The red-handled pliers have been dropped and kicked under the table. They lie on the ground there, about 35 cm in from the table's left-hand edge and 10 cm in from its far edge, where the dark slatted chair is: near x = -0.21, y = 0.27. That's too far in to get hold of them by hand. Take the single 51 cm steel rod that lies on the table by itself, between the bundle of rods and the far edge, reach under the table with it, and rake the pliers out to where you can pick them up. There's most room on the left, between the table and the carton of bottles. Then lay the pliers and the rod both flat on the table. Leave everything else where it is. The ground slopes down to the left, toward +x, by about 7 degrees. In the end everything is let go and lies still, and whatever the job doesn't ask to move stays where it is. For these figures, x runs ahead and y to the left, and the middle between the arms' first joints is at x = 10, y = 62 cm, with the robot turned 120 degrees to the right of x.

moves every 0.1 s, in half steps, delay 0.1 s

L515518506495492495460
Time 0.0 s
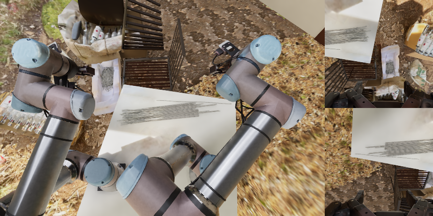C563 R569655374498588548400500496088 L414653370497587549400498497088

L533536511489484490460
L557566521481472481460
L579590528476462474490
L594606533470454469460
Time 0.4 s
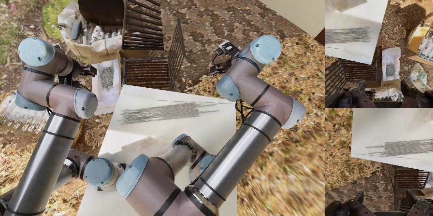C563 R569655374498588548400500496088 L417657371498589545400502491070

L604616536467450466471
L608620537465446466485
L610622537465446466485
L612624538465446466493
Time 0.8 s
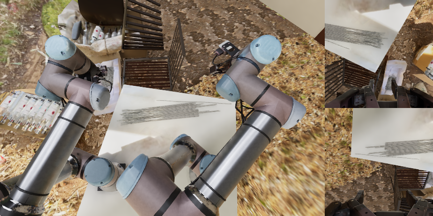C563 R569655374498588548400500496088 L429670376502594533405513470037

L612624538465446466500
L614624538463444464500
L613624540463444464500
L613624540463444464500
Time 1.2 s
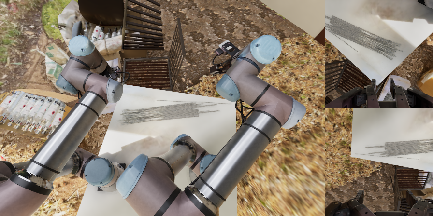C563 R569655374498588548400500496088 L442685380510597520417520447033

L611624540463444464500
L611624540465446464500
L611624540465446464500
L611624540465446464500
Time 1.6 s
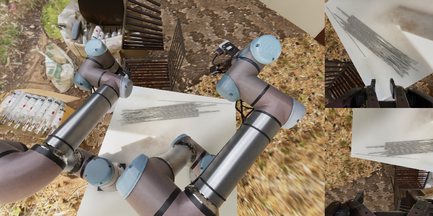C563 R569655374498588548400500496088 L456700385522597509435521427033

L611624540463446464500
L614622538463446464500
L613622540463446464500
L611622540463446466500
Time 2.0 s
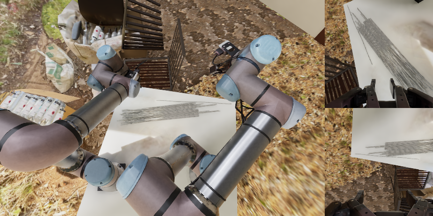C563 R569655374498588548400500496088 L469714390535594502457518412033

L611622540463444466500
L612628538465448466500
L610634535467450466500
L589624526476462474500
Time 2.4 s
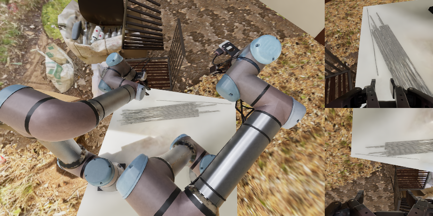C563 R569655374498588548400500496088 L483729395548587498480508402033

L570610517483472481500
L547588507489484490500
L532568503493490495500
L520546501496496497500
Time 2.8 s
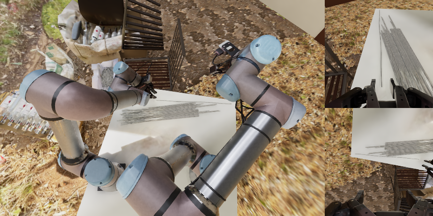C563 R569655374498588548400500496088 L492743398556583498494501400033

L512528500
L506516499
L504508499
L502504498
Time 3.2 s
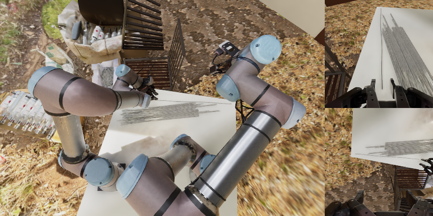C563 R569655374498588548400500496088 L494747398557582497495500400033

hold
hold
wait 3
L516516500500500500491
L534532501500500500490
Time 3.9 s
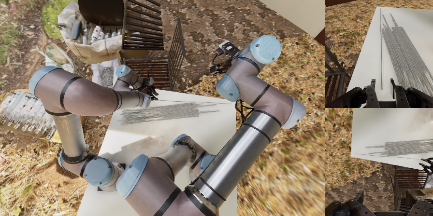C563 R569655374498588548400500496088 L494747398557582497495500400033

L540540500500500500491
L542544501
L532534501
L522524503
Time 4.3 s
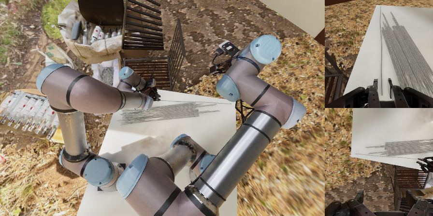C563 R569655374498588548400500496088 L498752398557582497495500400023

L512518502
L506514503
L504512503
L502510502
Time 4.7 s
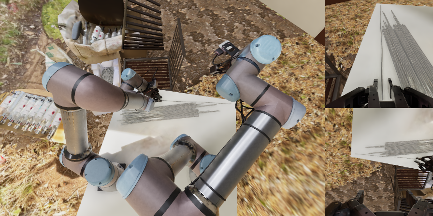C563 R569655374498588548400500496088 L500754398557582497495500400023

L502508502
L500504502
hold
hold
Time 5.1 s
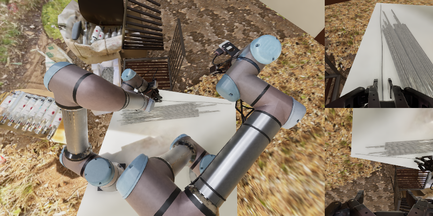C563 R569655374498588548400500496088 L500755398557582497495500400023

hold
L500502502
L500504502
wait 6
L500500500
L500502500
hold
hold
hold
hold
hold
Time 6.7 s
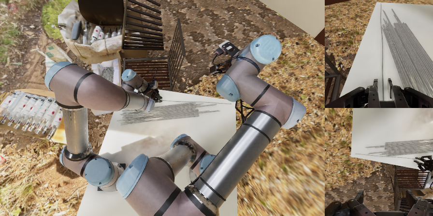C563 R569655374498588548400500496088 L500756398557582497495500400023

L500502500
L500504500
L500504500
L500504500
L498504500
L498504498
L498504498
L498504498
L498504498
L498504498
L498502498
L498500498
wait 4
L498500498500500500476
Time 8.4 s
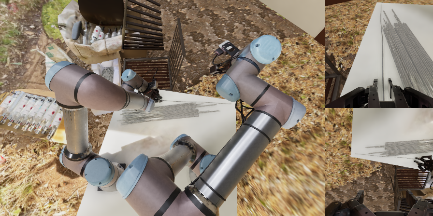C563 R569655374498588548400500496088 L500756398557582497495500400024

L498500500500500500476
L498500500500500500476
hold
L498500500500500502487
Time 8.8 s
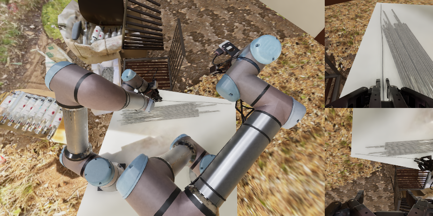C563 R569655374498588548400500496088 L500756398557582497495500400008

hold
hold
hold
hold
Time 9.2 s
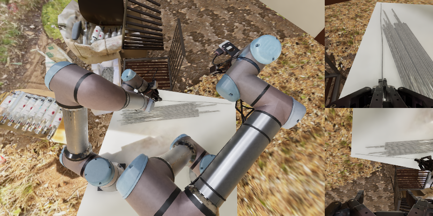C563 R569655374498588548400500496088 L500756398557582497495500400003

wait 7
L498494500
L494488501
L469488503
L444490508
L403492511
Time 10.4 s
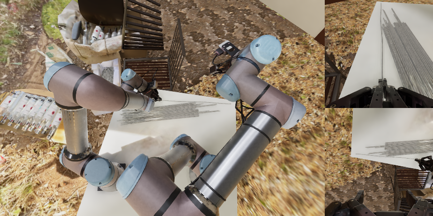C563 R569655374498588548400500496088 L499756398557582497495500400003

L373496513
L348496515
L335496517
L327496518
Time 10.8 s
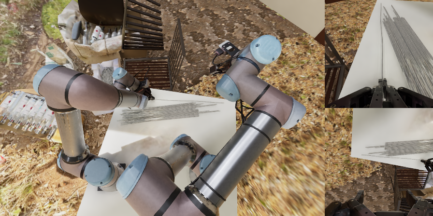C563 R569655374498588548400500496088 L485755400557582497495500400003

L325496517
L325496521
L323496521
L323496521
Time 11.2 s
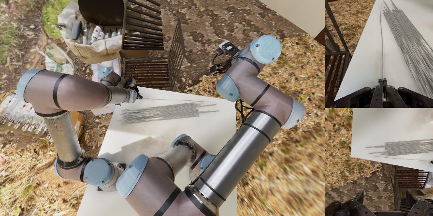C563 R569655374498588548400500496088 L464755402556582497495500400003

L323496521
L321496519
L321498519
L339498518
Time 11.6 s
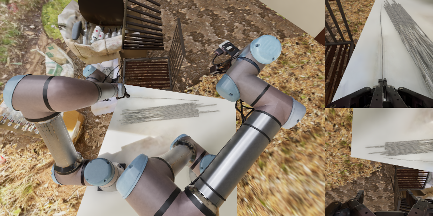C563 R569655374498588548400500496088 L442755404557582497495500400003

L356498516
L385498512
L407498510
L438500507
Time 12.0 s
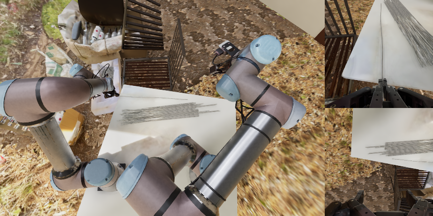C563 R569655374498588548400500496088 L424755406557582497495500400003

L463500504
L479500503
L490500502
L496500501
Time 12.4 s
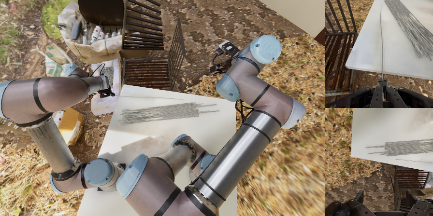C563 R569655374498588548400500496088 L419755407557582497495500400003

hold
hold
hold
hold
L502500500499500496514
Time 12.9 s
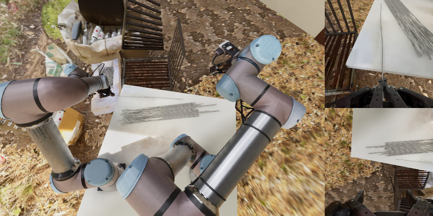C563 R569655374498588548400500496088 L418755407557582497495500400003

L502502500499500494514
L504510501499500484514
L506516501498500473514
L506522499499500465507
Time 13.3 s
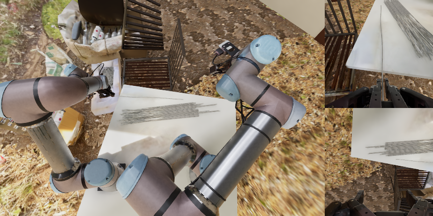C563 R569655374498588548400500496088 L418755407559580497495500400014

L506524499498500459500
L506522499498500461500
L504520501499500467500
L502514500499500478500
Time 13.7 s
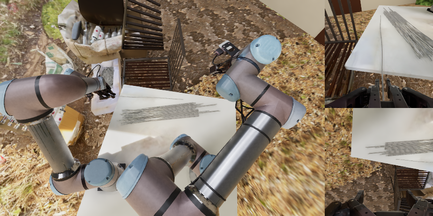C563 R569655374498588548400500496088 L419758407571570496495500400017

L502510500500500486500
L500506500499500492500
hold
hold
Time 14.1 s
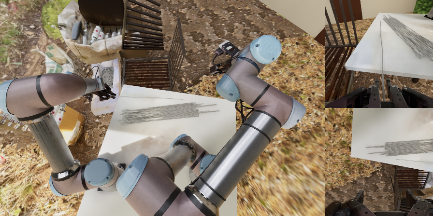C563 R569655374498588548400500496088 L420759407576565496495500400017

hold
hold
hold
hold
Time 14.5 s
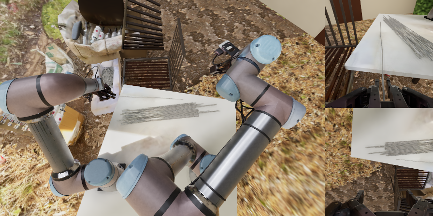C563 R569655374498588548400500496088 L420760407577564496495500400017

hold
L500498500500500500482
L500498500500500500482
L500500500500500500482
hold
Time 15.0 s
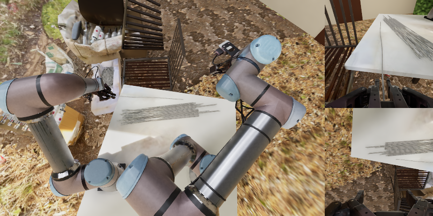C563 R569655374498588548400500496088 L420760407577564496495499400013

L500500500500500500492
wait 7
L481476491496498501496
L462452484490496502496
L425422464479492503496
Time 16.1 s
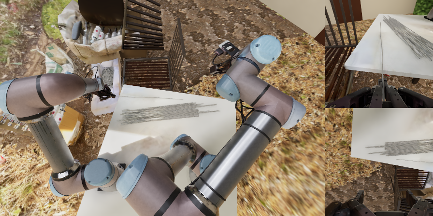C563 R569655374498588548400500496088 L419759407577564495495499400005

L395400447471488506496
L365398428462484508496
L347400416460480510496
L335406405456476511496
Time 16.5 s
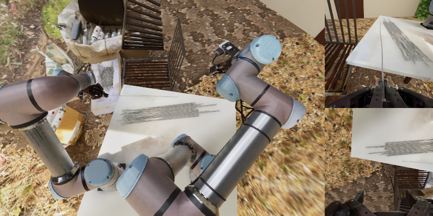C563 R569655374498588548400500496088 L408749401575565492500488401005

L329412401455474513496
L328414398453472513496
L328414396453470513496
L328414394452468511496
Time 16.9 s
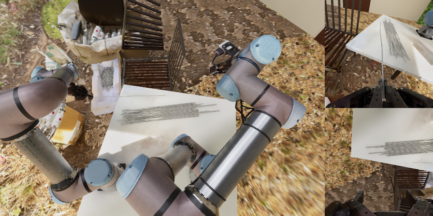C563 R569655374498588548400500496088 L387738390573567487511470405005

L328412392450468510496
L329410390448466508496
L331410391448464508496
L333410389444462506496
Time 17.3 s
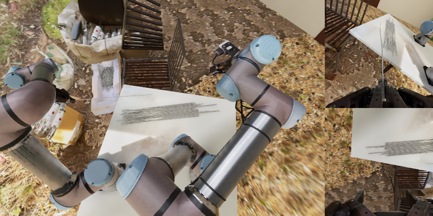C563 R569655374498588548400500496088 L366728378572567483525452416005

L335408389444460506496
L337406392443458503496
L337406392443456503496
L342406397443454499496
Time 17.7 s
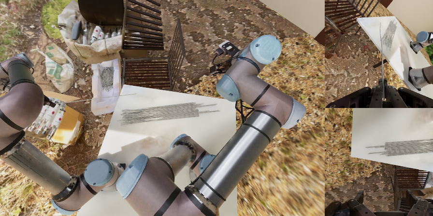C563 R569655374498588548400500496088 L346717365573565480539436434005

L346406399443454499496
L355414407442454495496
L362422412442454495496
L394482437441460491496
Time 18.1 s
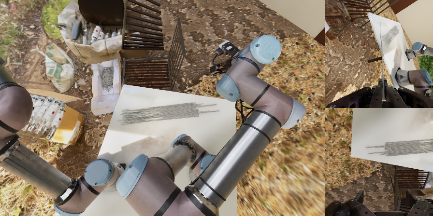C563 R569655374498588548400500496088 L327706353577560480549423459005

L423540460439466489496
L461604488439474487496
L490652511442480485496
L512680526444486483496
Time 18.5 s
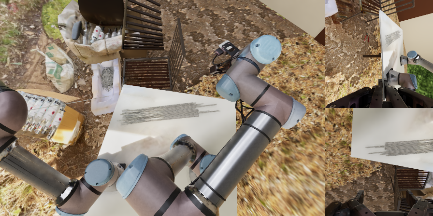C563 R569655374498588548400500496088 L317708347583551478550414487005

L525696536446490483496
L552696543453494487496
L574694546459498488496
L608676547473502492496
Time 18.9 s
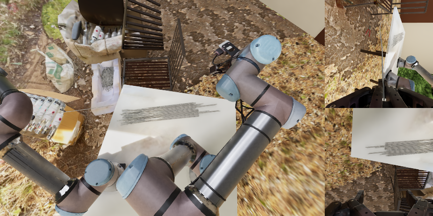C563 R569655374498588548400500496088 L319730351587540472544411509005

L632662549483508493496
L652648548491510495496
L663638548494514497496
L669630548498514498496
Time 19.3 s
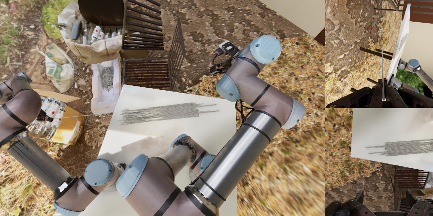C563 R569655374498588548400500496088 L333750357588535467542411516005

L671626549498514498496
L673624549500514498496
L673624549500514498496
L674622549500516498496
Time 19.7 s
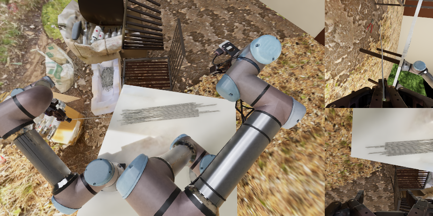C563 R569655374498588548400500496088 L353766363586534461542410514005

L674624549500516498496
L676626550500516498496
L674626549500514498496
L676624550498514498496
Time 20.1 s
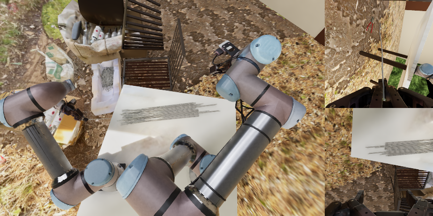C563 R569655374498588548400500496088 L374780370583534456542410511005

L675624547498514498496
L677624548498514498496
L677624548498514498496
L659612543500514498496
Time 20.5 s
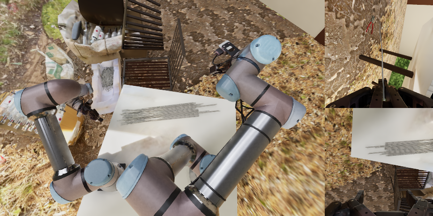C563 R569655374498588548400500496088 L394795376581533451542410509005

L644600539500512498496
L615580530500510500496
L592564522500508500496
L562544516
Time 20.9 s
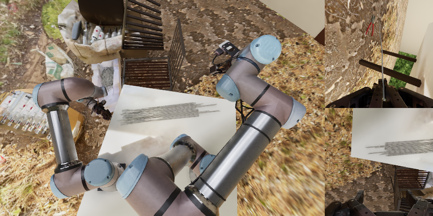C563 R569655374498588548400500496088 L412807381578532447542409506005

L539528510
L521516505
L512508502
L506504501
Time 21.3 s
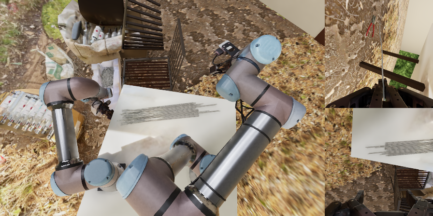C563 R569655374498588548400500496088 L417811383577533446542409506005

L504502499
hold
hold
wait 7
L508518499
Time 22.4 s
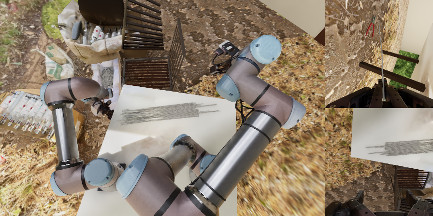C563 R569655374498588548400500496088 L418812382577533446542409506005

L520536499500500498496
L527560498
L533580499500500502496
L518584499499500508496
L504582499498500514496
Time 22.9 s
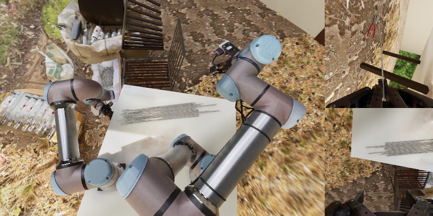C563 R569655374498588548400500496088 L421818382577532446542409506005

L474556496498500516496
L446530494498500516496
L421506490498500514496
L403488489498500514495
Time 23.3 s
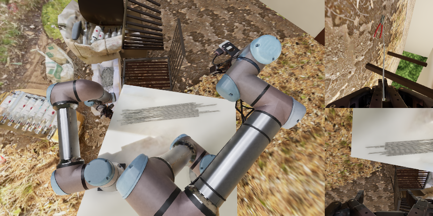C563 R569655374498588548400500496088 L419825381575536445547412507005

L393478487500500512495
L384470488500500514495
L382468488500500514494
L381466488500500514494
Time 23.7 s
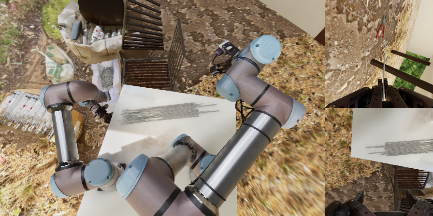C563 R569655374498588548400500496088 L407824379574539445551415508006

L381466488500500514494
L379466487498500514494
L379464487498500514494
L379464487498500514494
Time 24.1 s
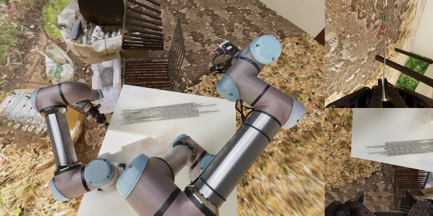C563 R569655374498588548400500496088 L393820377571543445556418508006

L396442490499500508494
L416418491502500500494
L466426474503506494494
L509440457504512490495
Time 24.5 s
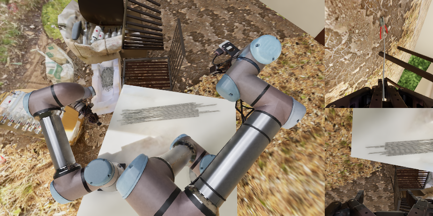C563 R569655374498588548400500496088 L381814376570545444559420509005

L539468447502516490495
L556488442502518490495
L554500450501516492495
L547506459501514494495
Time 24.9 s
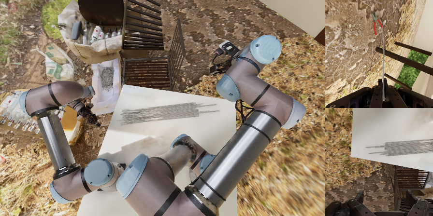C563 R569655374498588548400500496088 L383809370568543441556417505005

L533506473501510496495
L521504485500506498495
L511500494
L505500497
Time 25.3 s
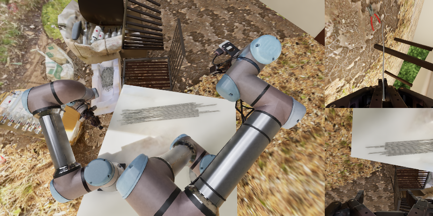C563 R569655374498588548400500496088 L388810366567541438554416503005

L502498500
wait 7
L484506512502504502495
L468510523501506504495
L447520540500512510495
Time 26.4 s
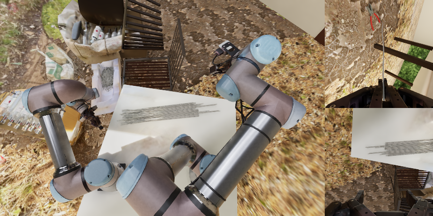C563 R569655374498588548400500496088 L388809366566542437555416502005

L435532551500514512495
L438534557500512516495
L448534561499508518495
L455522568500504514495
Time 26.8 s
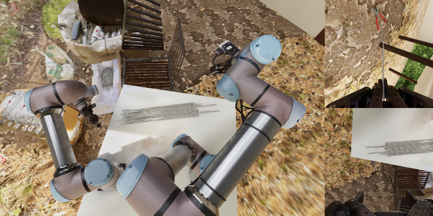C563 R569655374498588548400500496088 L381812372560545434559419498005

L458510574498502512495
L448494575498498512495
L436480575498492512495
L416464556500486516495
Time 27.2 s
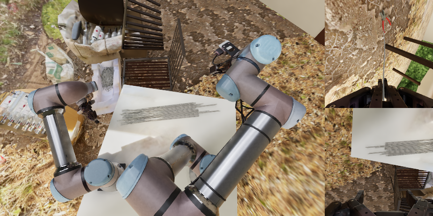C563 R569655374498588548400500496088 L376813380557548434563422498005

L399454535499480518495
L390450503499478520495
L386448478499476522495
L386450454499476522494
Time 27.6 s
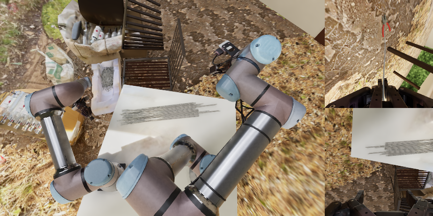C563 R569655374498588548400500496088 L365809385558552437568427503006

L389456434499478520494
L389462420499480520494
L390464416497482520494
L388466414497484520494
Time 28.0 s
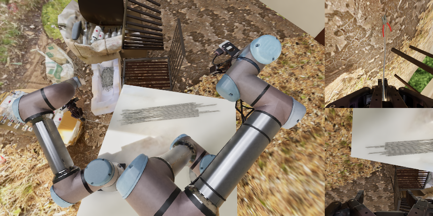C563 R569655374498588548400500496088 L351803379559557442574433509006

L388468414497486520494
L385470417497488520494
L383470421497490520494
L380470429495494521494
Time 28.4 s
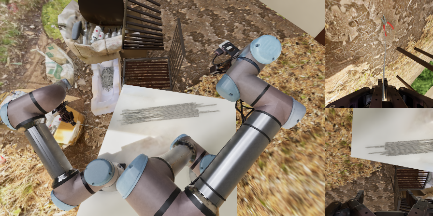C563 R569655374498588548400500496088 L338799369557561445578439514006

L375470434495496521494
L370470439494498523494
L369470443494498523494
L380474449497498522494
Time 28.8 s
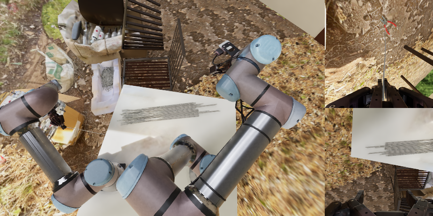C563 R569655374498588548400500496088 L323795361553564445583447517006

L392478453497500518494
L413484462498500514494
L430488469498500512494
L453494478499500508494
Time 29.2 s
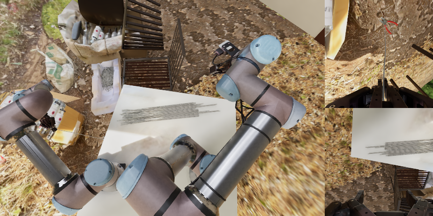C563 R569655374498588548400500496088 L310792355548568444587453518006

L472498486
L485502492
L493502495
L496504497
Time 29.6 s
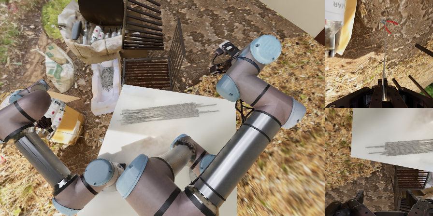C563 R569655374498588548400500496088 L306791353546569444588456518006

L498504498
L498504498
L498504498
hold
hold
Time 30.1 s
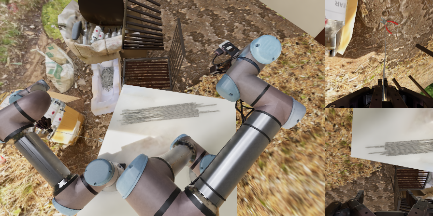C563 R569655374498588548400500496088 L305791353546569444588456518006

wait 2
L516490502501500496494
L529480507501500494494
L537448508502500490494
L543416509502500490494
L521378493506504485495
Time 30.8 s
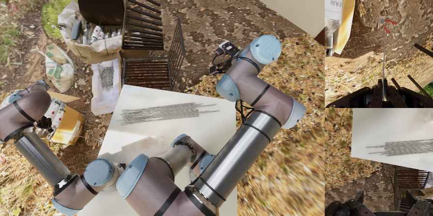C563 R569655374498588548400500496088 L308790353547568444587454518005

L502350476511506481495
L477332454516510474495
L456322434521514471495
L445316423525516467495
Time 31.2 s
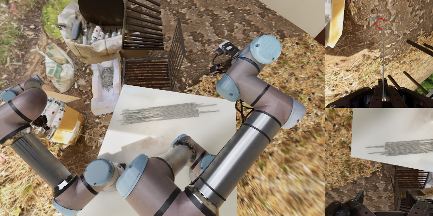C563 R569655374498588548400500496088 L308774351551566445584448514005

L441314414530516466495
L441312408532516464495
L442312404534516463495
L449314399536516463495
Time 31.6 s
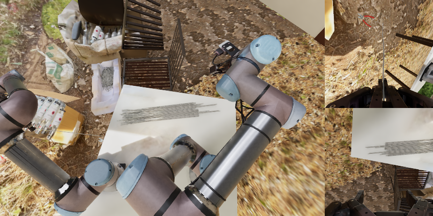C563 R569655374498588548400500496088 L301752341557565449576435503005

L455314396540516462495
L464314391542514462495
L471314388546512463495
L487320389548512463495
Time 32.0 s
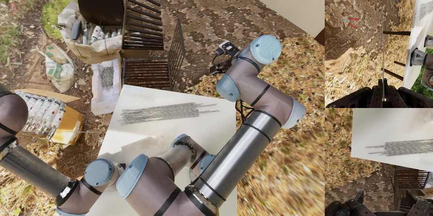C563 R569655374498588548400500496088 L295731329564563455565425487005

L503326391552512464495
L554382423555518470495
L604434457556524476495
L645490490555528484495
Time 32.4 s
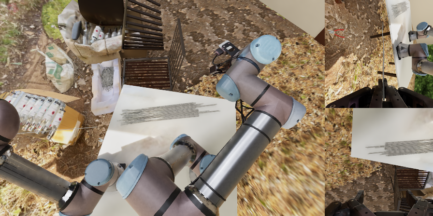C563 R569655374498588548400500496088 L295711316571561464552421468005

L674528513554532488495
L692550528552532492495
L699562533552532494495
L705566536552530494495
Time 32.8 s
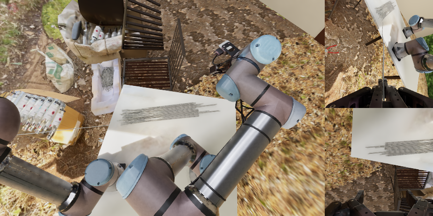C563 R569655374498588548400500496088 L314713317570565470542428445005

L705568538552530494495
L707566538550528494495
L706566540550528494495
L706566540550526492495
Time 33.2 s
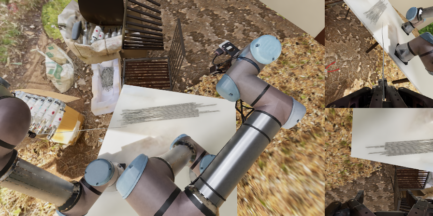C563 R569655374498588548400500496088 L338721322568569475533441426005

L706564540548524491495
L706564540548524491495
L706564540548522489495
L706562540548522489495
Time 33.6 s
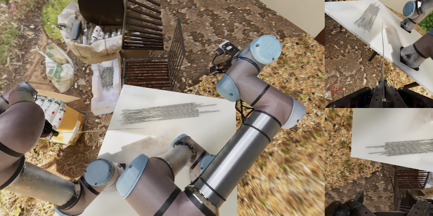C563 R569655374498588548400500496088 L362729327568571482523456413005

L707562538548520489495
L707560538546520489495
L707560538547520487495
L707560538544518489495
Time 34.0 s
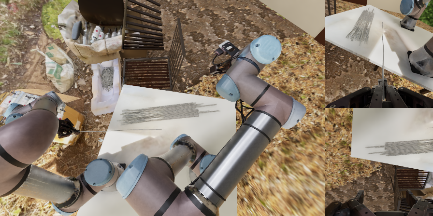C563 R569655374498588548400500496088 L387736332570571491514474405005

L705560538542518488495
L703560538536516491495
L701560537531514493495
L674560529523510493495
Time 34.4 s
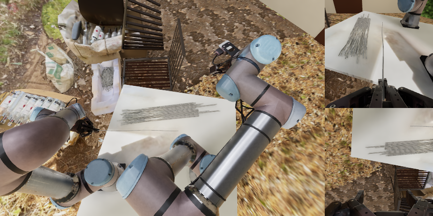C563 R569655374498588548400500496088 L411744337572569498506490401005

L646560523519508495495
L604552510511506496495
L570544505507504497495
L542530501
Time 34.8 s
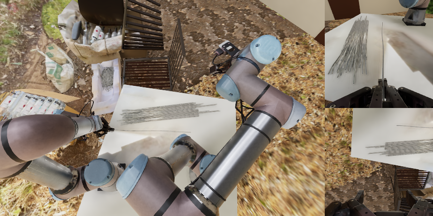C563 R569655374498588548400500496088 L429752341574568501502499400005

L525518498
L514510498
L509504497
L505502497
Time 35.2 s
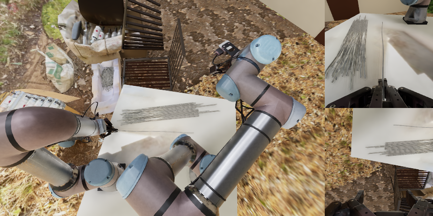C563 R569655374498588548400500496088 L432754341574567501502500400005

L505500497
hold
hold
hold
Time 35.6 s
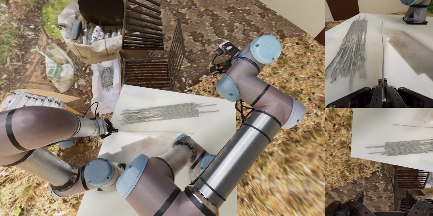C563 R569655374498588548400500496088 L433755341574567501501500400005

hold
hold
hold
L498498502500500500540
L498498502500500500540
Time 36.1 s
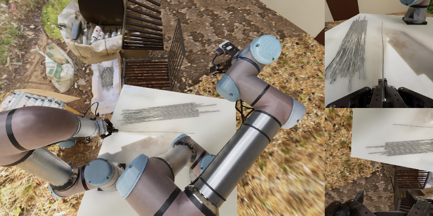C563 R569655374498588548400500496088 L433755341574567501501500400005

L498496502500500500540
L498494502502500500540
L481484505502500502540
L464476509502500502540
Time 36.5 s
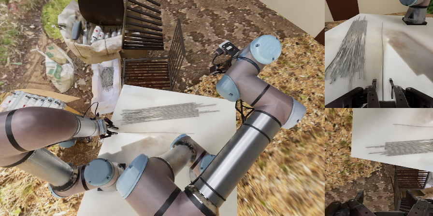C563 R569655374498588548400500496088 L433754341574567501501500400035

L416470521501502506540
L376466531501502508540
L340476542500504514537
L318488549499506518525
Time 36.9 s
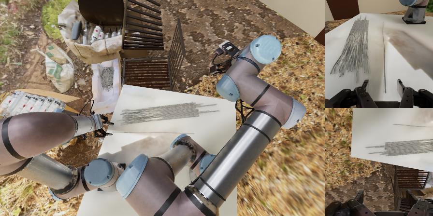C563 R569655374498588548400500496088 L425751343573569501501500400070

L306500553499506520510
L299510554499508522500
L305536555500508524500
L313560556500510526500
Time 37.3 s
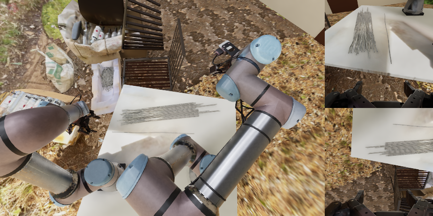C563 R569655374498588548400500496088 L402750350567574499498500400088

L340602550502512529500
L365636546501514531500
L388664543503516533500
L403682540503516533500
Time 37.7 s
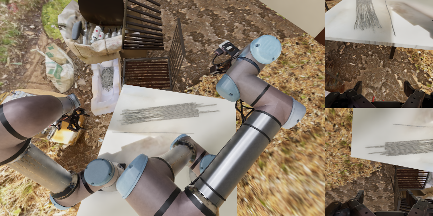C563 R569655374498588548400500496088 L382760356558582496494500400088

L413690539503516533500
L419696538503516533500
L430700534506516529500
L441704529508516528500
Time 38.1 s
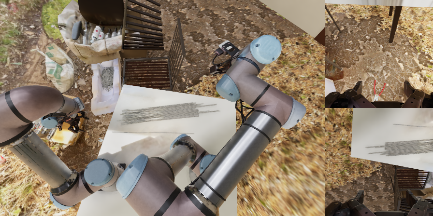C563 R569655374498588548400500496088 L371783361546589494487500401088

L458708520510516524500
L474710512511516520500
L487712506512518516500
L496712501514518514500
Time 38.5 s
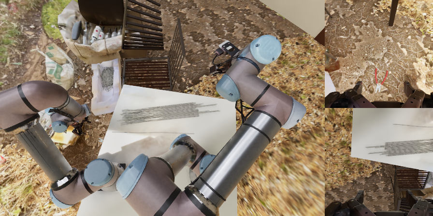C563 R569655374498588548400500496088 L365807364536593495480502402088

L500714500514518514500
L502714498514518512500
L505714497514516512500
L507714497514516512500
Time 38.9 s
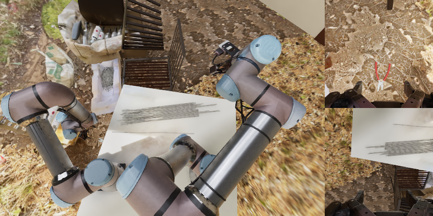C563 R569655374498588548400500496088 L365832364530595498473506404088

L511714496514514516500
L515714494511514518500
L519692493509510520500
L524670492507506519500
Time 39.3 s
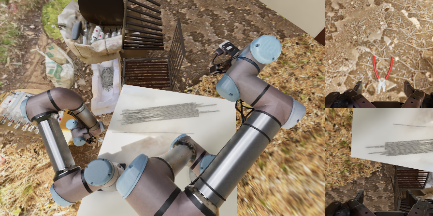C563 R569655374498588548400500496088 L366858364524597502467510406088

L522636491505504517500
L522608491504502515500
L515574494502500510500
L511546496501500506500
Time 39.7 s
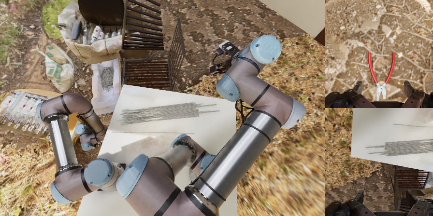C563 R569655374498588548400500496088 L368875364517598504464510407088

L507526497
L503514496
L503508496
L503504496
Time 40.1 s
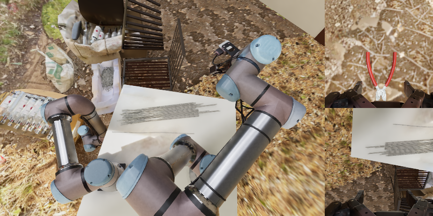C563 R569655374498588548400500496088 L369879363515599504464509407088

L502504498
hold
hold
hold
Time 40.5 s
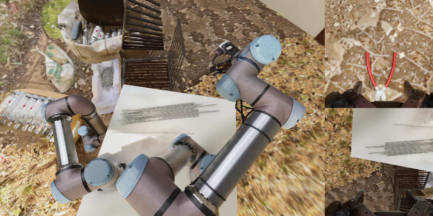C563 R569655374498588548400500496088 L369880363515599504464509407088

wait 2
L503526505
L507556507
L509572507
L511582508
L509570505
L510556504
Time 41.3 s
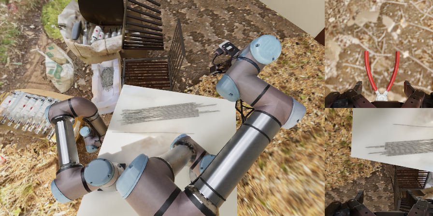C563 R569655374498588548400500496088 L370887364515599504464509407088

L506538501
L504522501
L502512500
L502506500
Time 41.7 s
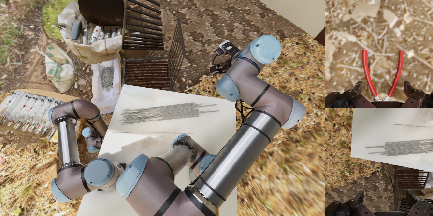C563 R569655374498588548400500496088 L371893364515599504464509407088

hold
hold
hold
L500500498500500500460
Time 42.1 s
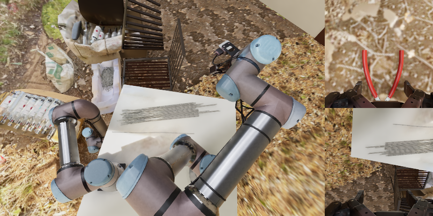C563 R569655374498588548400500496088 L371893365515599504464509407088

L500500498500500500460
L500500498500500500460
hold
L500500500500500500460
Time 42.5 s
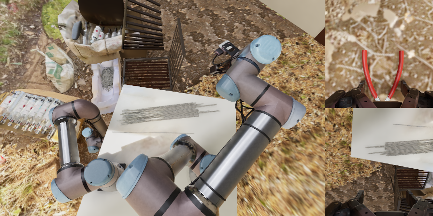C563 R569655374498588548400500496088 L371893364515599504464509407069

L500500500500500500460
L500500500500500500460
L500500500500500500460
L500500500500500500460
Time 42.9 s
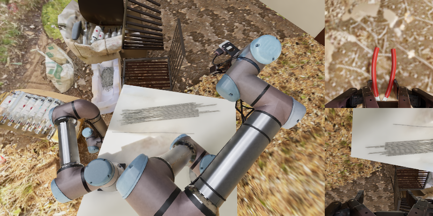C563 R569655374498588548400500496088 L371893364515599504464509407046

L500500500500500500460
L500500500500500500460
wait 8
L496468501
L492436501
L487384506497494495490
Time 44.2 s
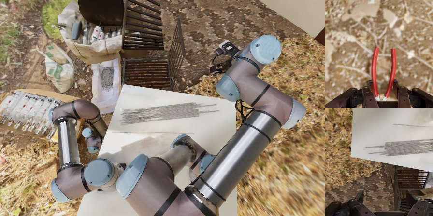C563 R569655374498588548400500496088 L371893364515599504464509407046

L480340511493488493490
L478310513488480486490
L478292513484474483490
L478284513483472481490
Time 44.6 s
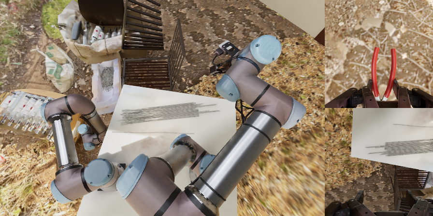C563 R569655374498588548400500496088 L369876365518598502468508406046

L478278513481470479490
L480276513481468479490
L481276515481468479490
L493276519484474483490
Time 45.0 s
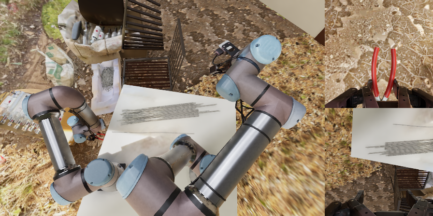C563 R569655374498588548400500496088 L366850367526596497480502402046

L504278525488480486490
L519278531493486491490
L529280537497492495490
L538282542
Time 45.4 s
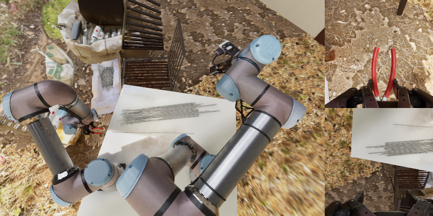C563 R569655374498588548400500496088 L366824370533594494489497401046

L544284545
L546284546
L548284546
L550286544
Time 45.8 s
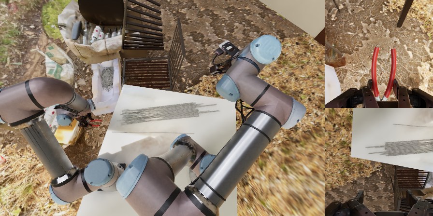C563 R569655374498588548400500496088 L371798375533594494490497400046

L554286545
L572294544501500504490
L590302544503500509490
L610312545504500513490
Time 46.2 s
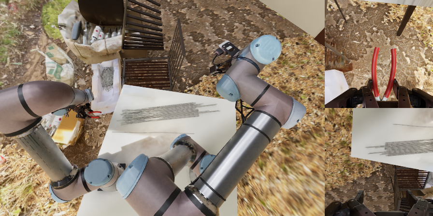C563 R569655374498588548400500496088 L378773380533594494491497400046

L625322544504500515490
L645348545503500517490
L661368547503500519490
L678410552503500519490
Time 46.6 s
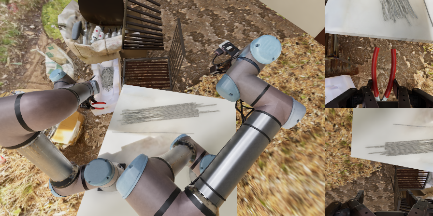C563 R569655374498588548400500496088 L392752386527596495491498400046

L692442554505500521490
L702470558505500521490
L707486561505500521490
L711496561505500521490
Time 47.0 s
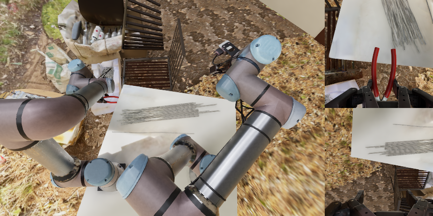C563 R569655374498588548400500496088 L414744393519598496491498400046

L713500561505500521490
L712512557505500519490
L710526555505500519490
L683552536504500515490
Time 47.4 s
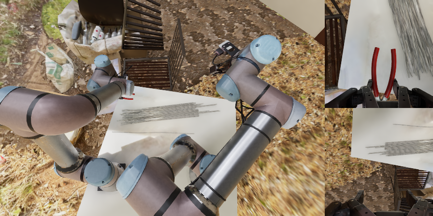C563 R569655374498588548400500496088 L439744400510599497491498400046

L656576522504500511490
L610576511503500507490
L570568505
L538548500
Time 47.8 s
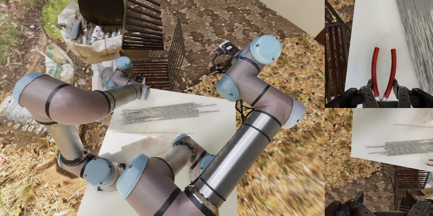C563 R569655374498588548400500496088 L459751403505600499491499400046

L518530499
L510516500
L504508501
hold
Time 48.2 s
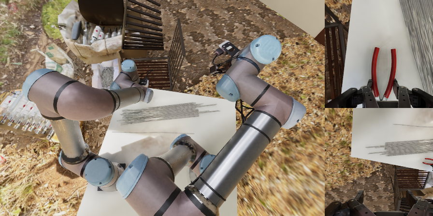C563 R569655374498588548400500496088 L462756403505600499491500400046

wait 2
L500496500
L500496500
L500496500
L500496500
L500496502
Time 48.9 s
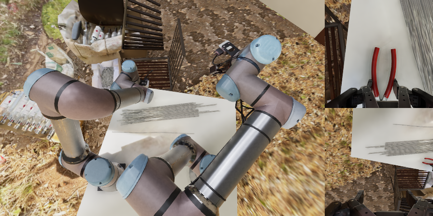C563 R569655374498588548400500496088 L462757403505600499491500400046

hold
hold
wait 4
L500500498500500500520
L500498498500500500520
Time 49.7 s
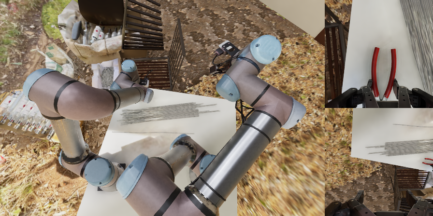C563 R569655374498588548400500496088 L462756404505600499491500400046

L500496498500500500520
L500494498500500500520
L500478498500500500519
L500464498
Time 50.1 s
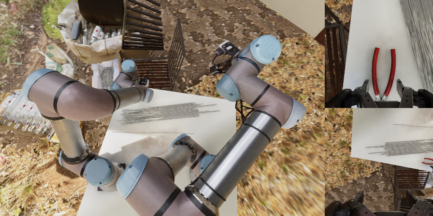C563 R569655374498588548400500496088 L462756404505600500491500400063

L500424498
L500388500
L500360500
L500342498
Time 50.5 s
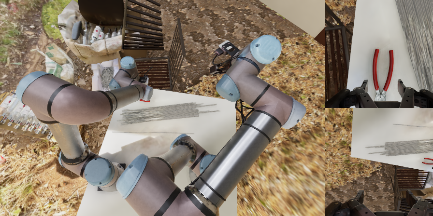C563 R569655374498588548400500496088 L462748404505600500491500400065

L500348498
L498362498
L498400498
L498436498
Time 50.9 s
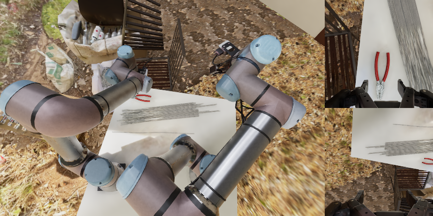C563 R569655374498588548400500496088 L462730404505600500491500400065

L500464498
L500482498
L500492498
hold
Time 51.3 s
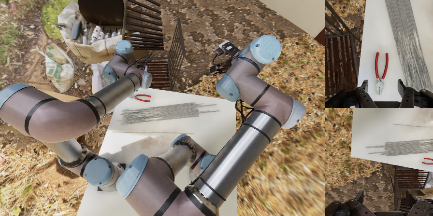C563 R569655374498588548400500496088 L462724404505600500491500400065

hold
hold
hold
hold
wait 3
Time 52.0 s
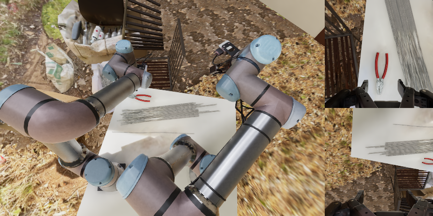C563 R569655374498588548400500496088 L462723404505600500491500400065

hold
hold
hold
hold
hold
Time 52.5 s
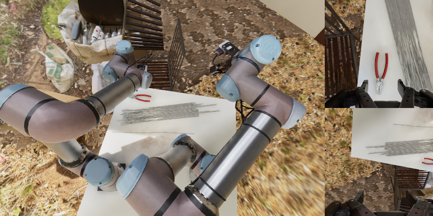C563 R569655374498588548400500496088 L462724403505600500491500400065

hold
hold
hold
hold
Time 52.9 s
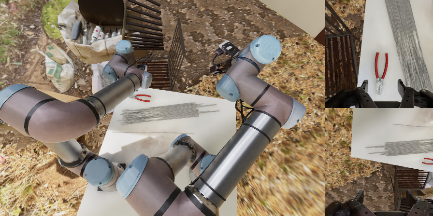C563 R569655374498588548400500496088 L462724403505600499491500400065

hold
hold
hold
hold
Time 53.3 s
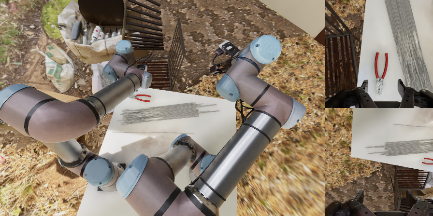C563 R569655374498588548400500496088 L462724403505600499491500400065

hold
hold
hold
hold
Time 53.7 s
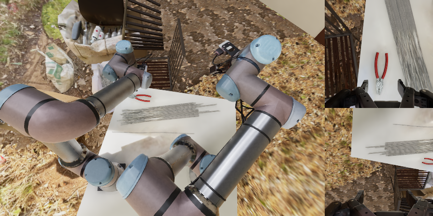C563 R569655374498588548400500496088 L462724403505600499491500400065

done
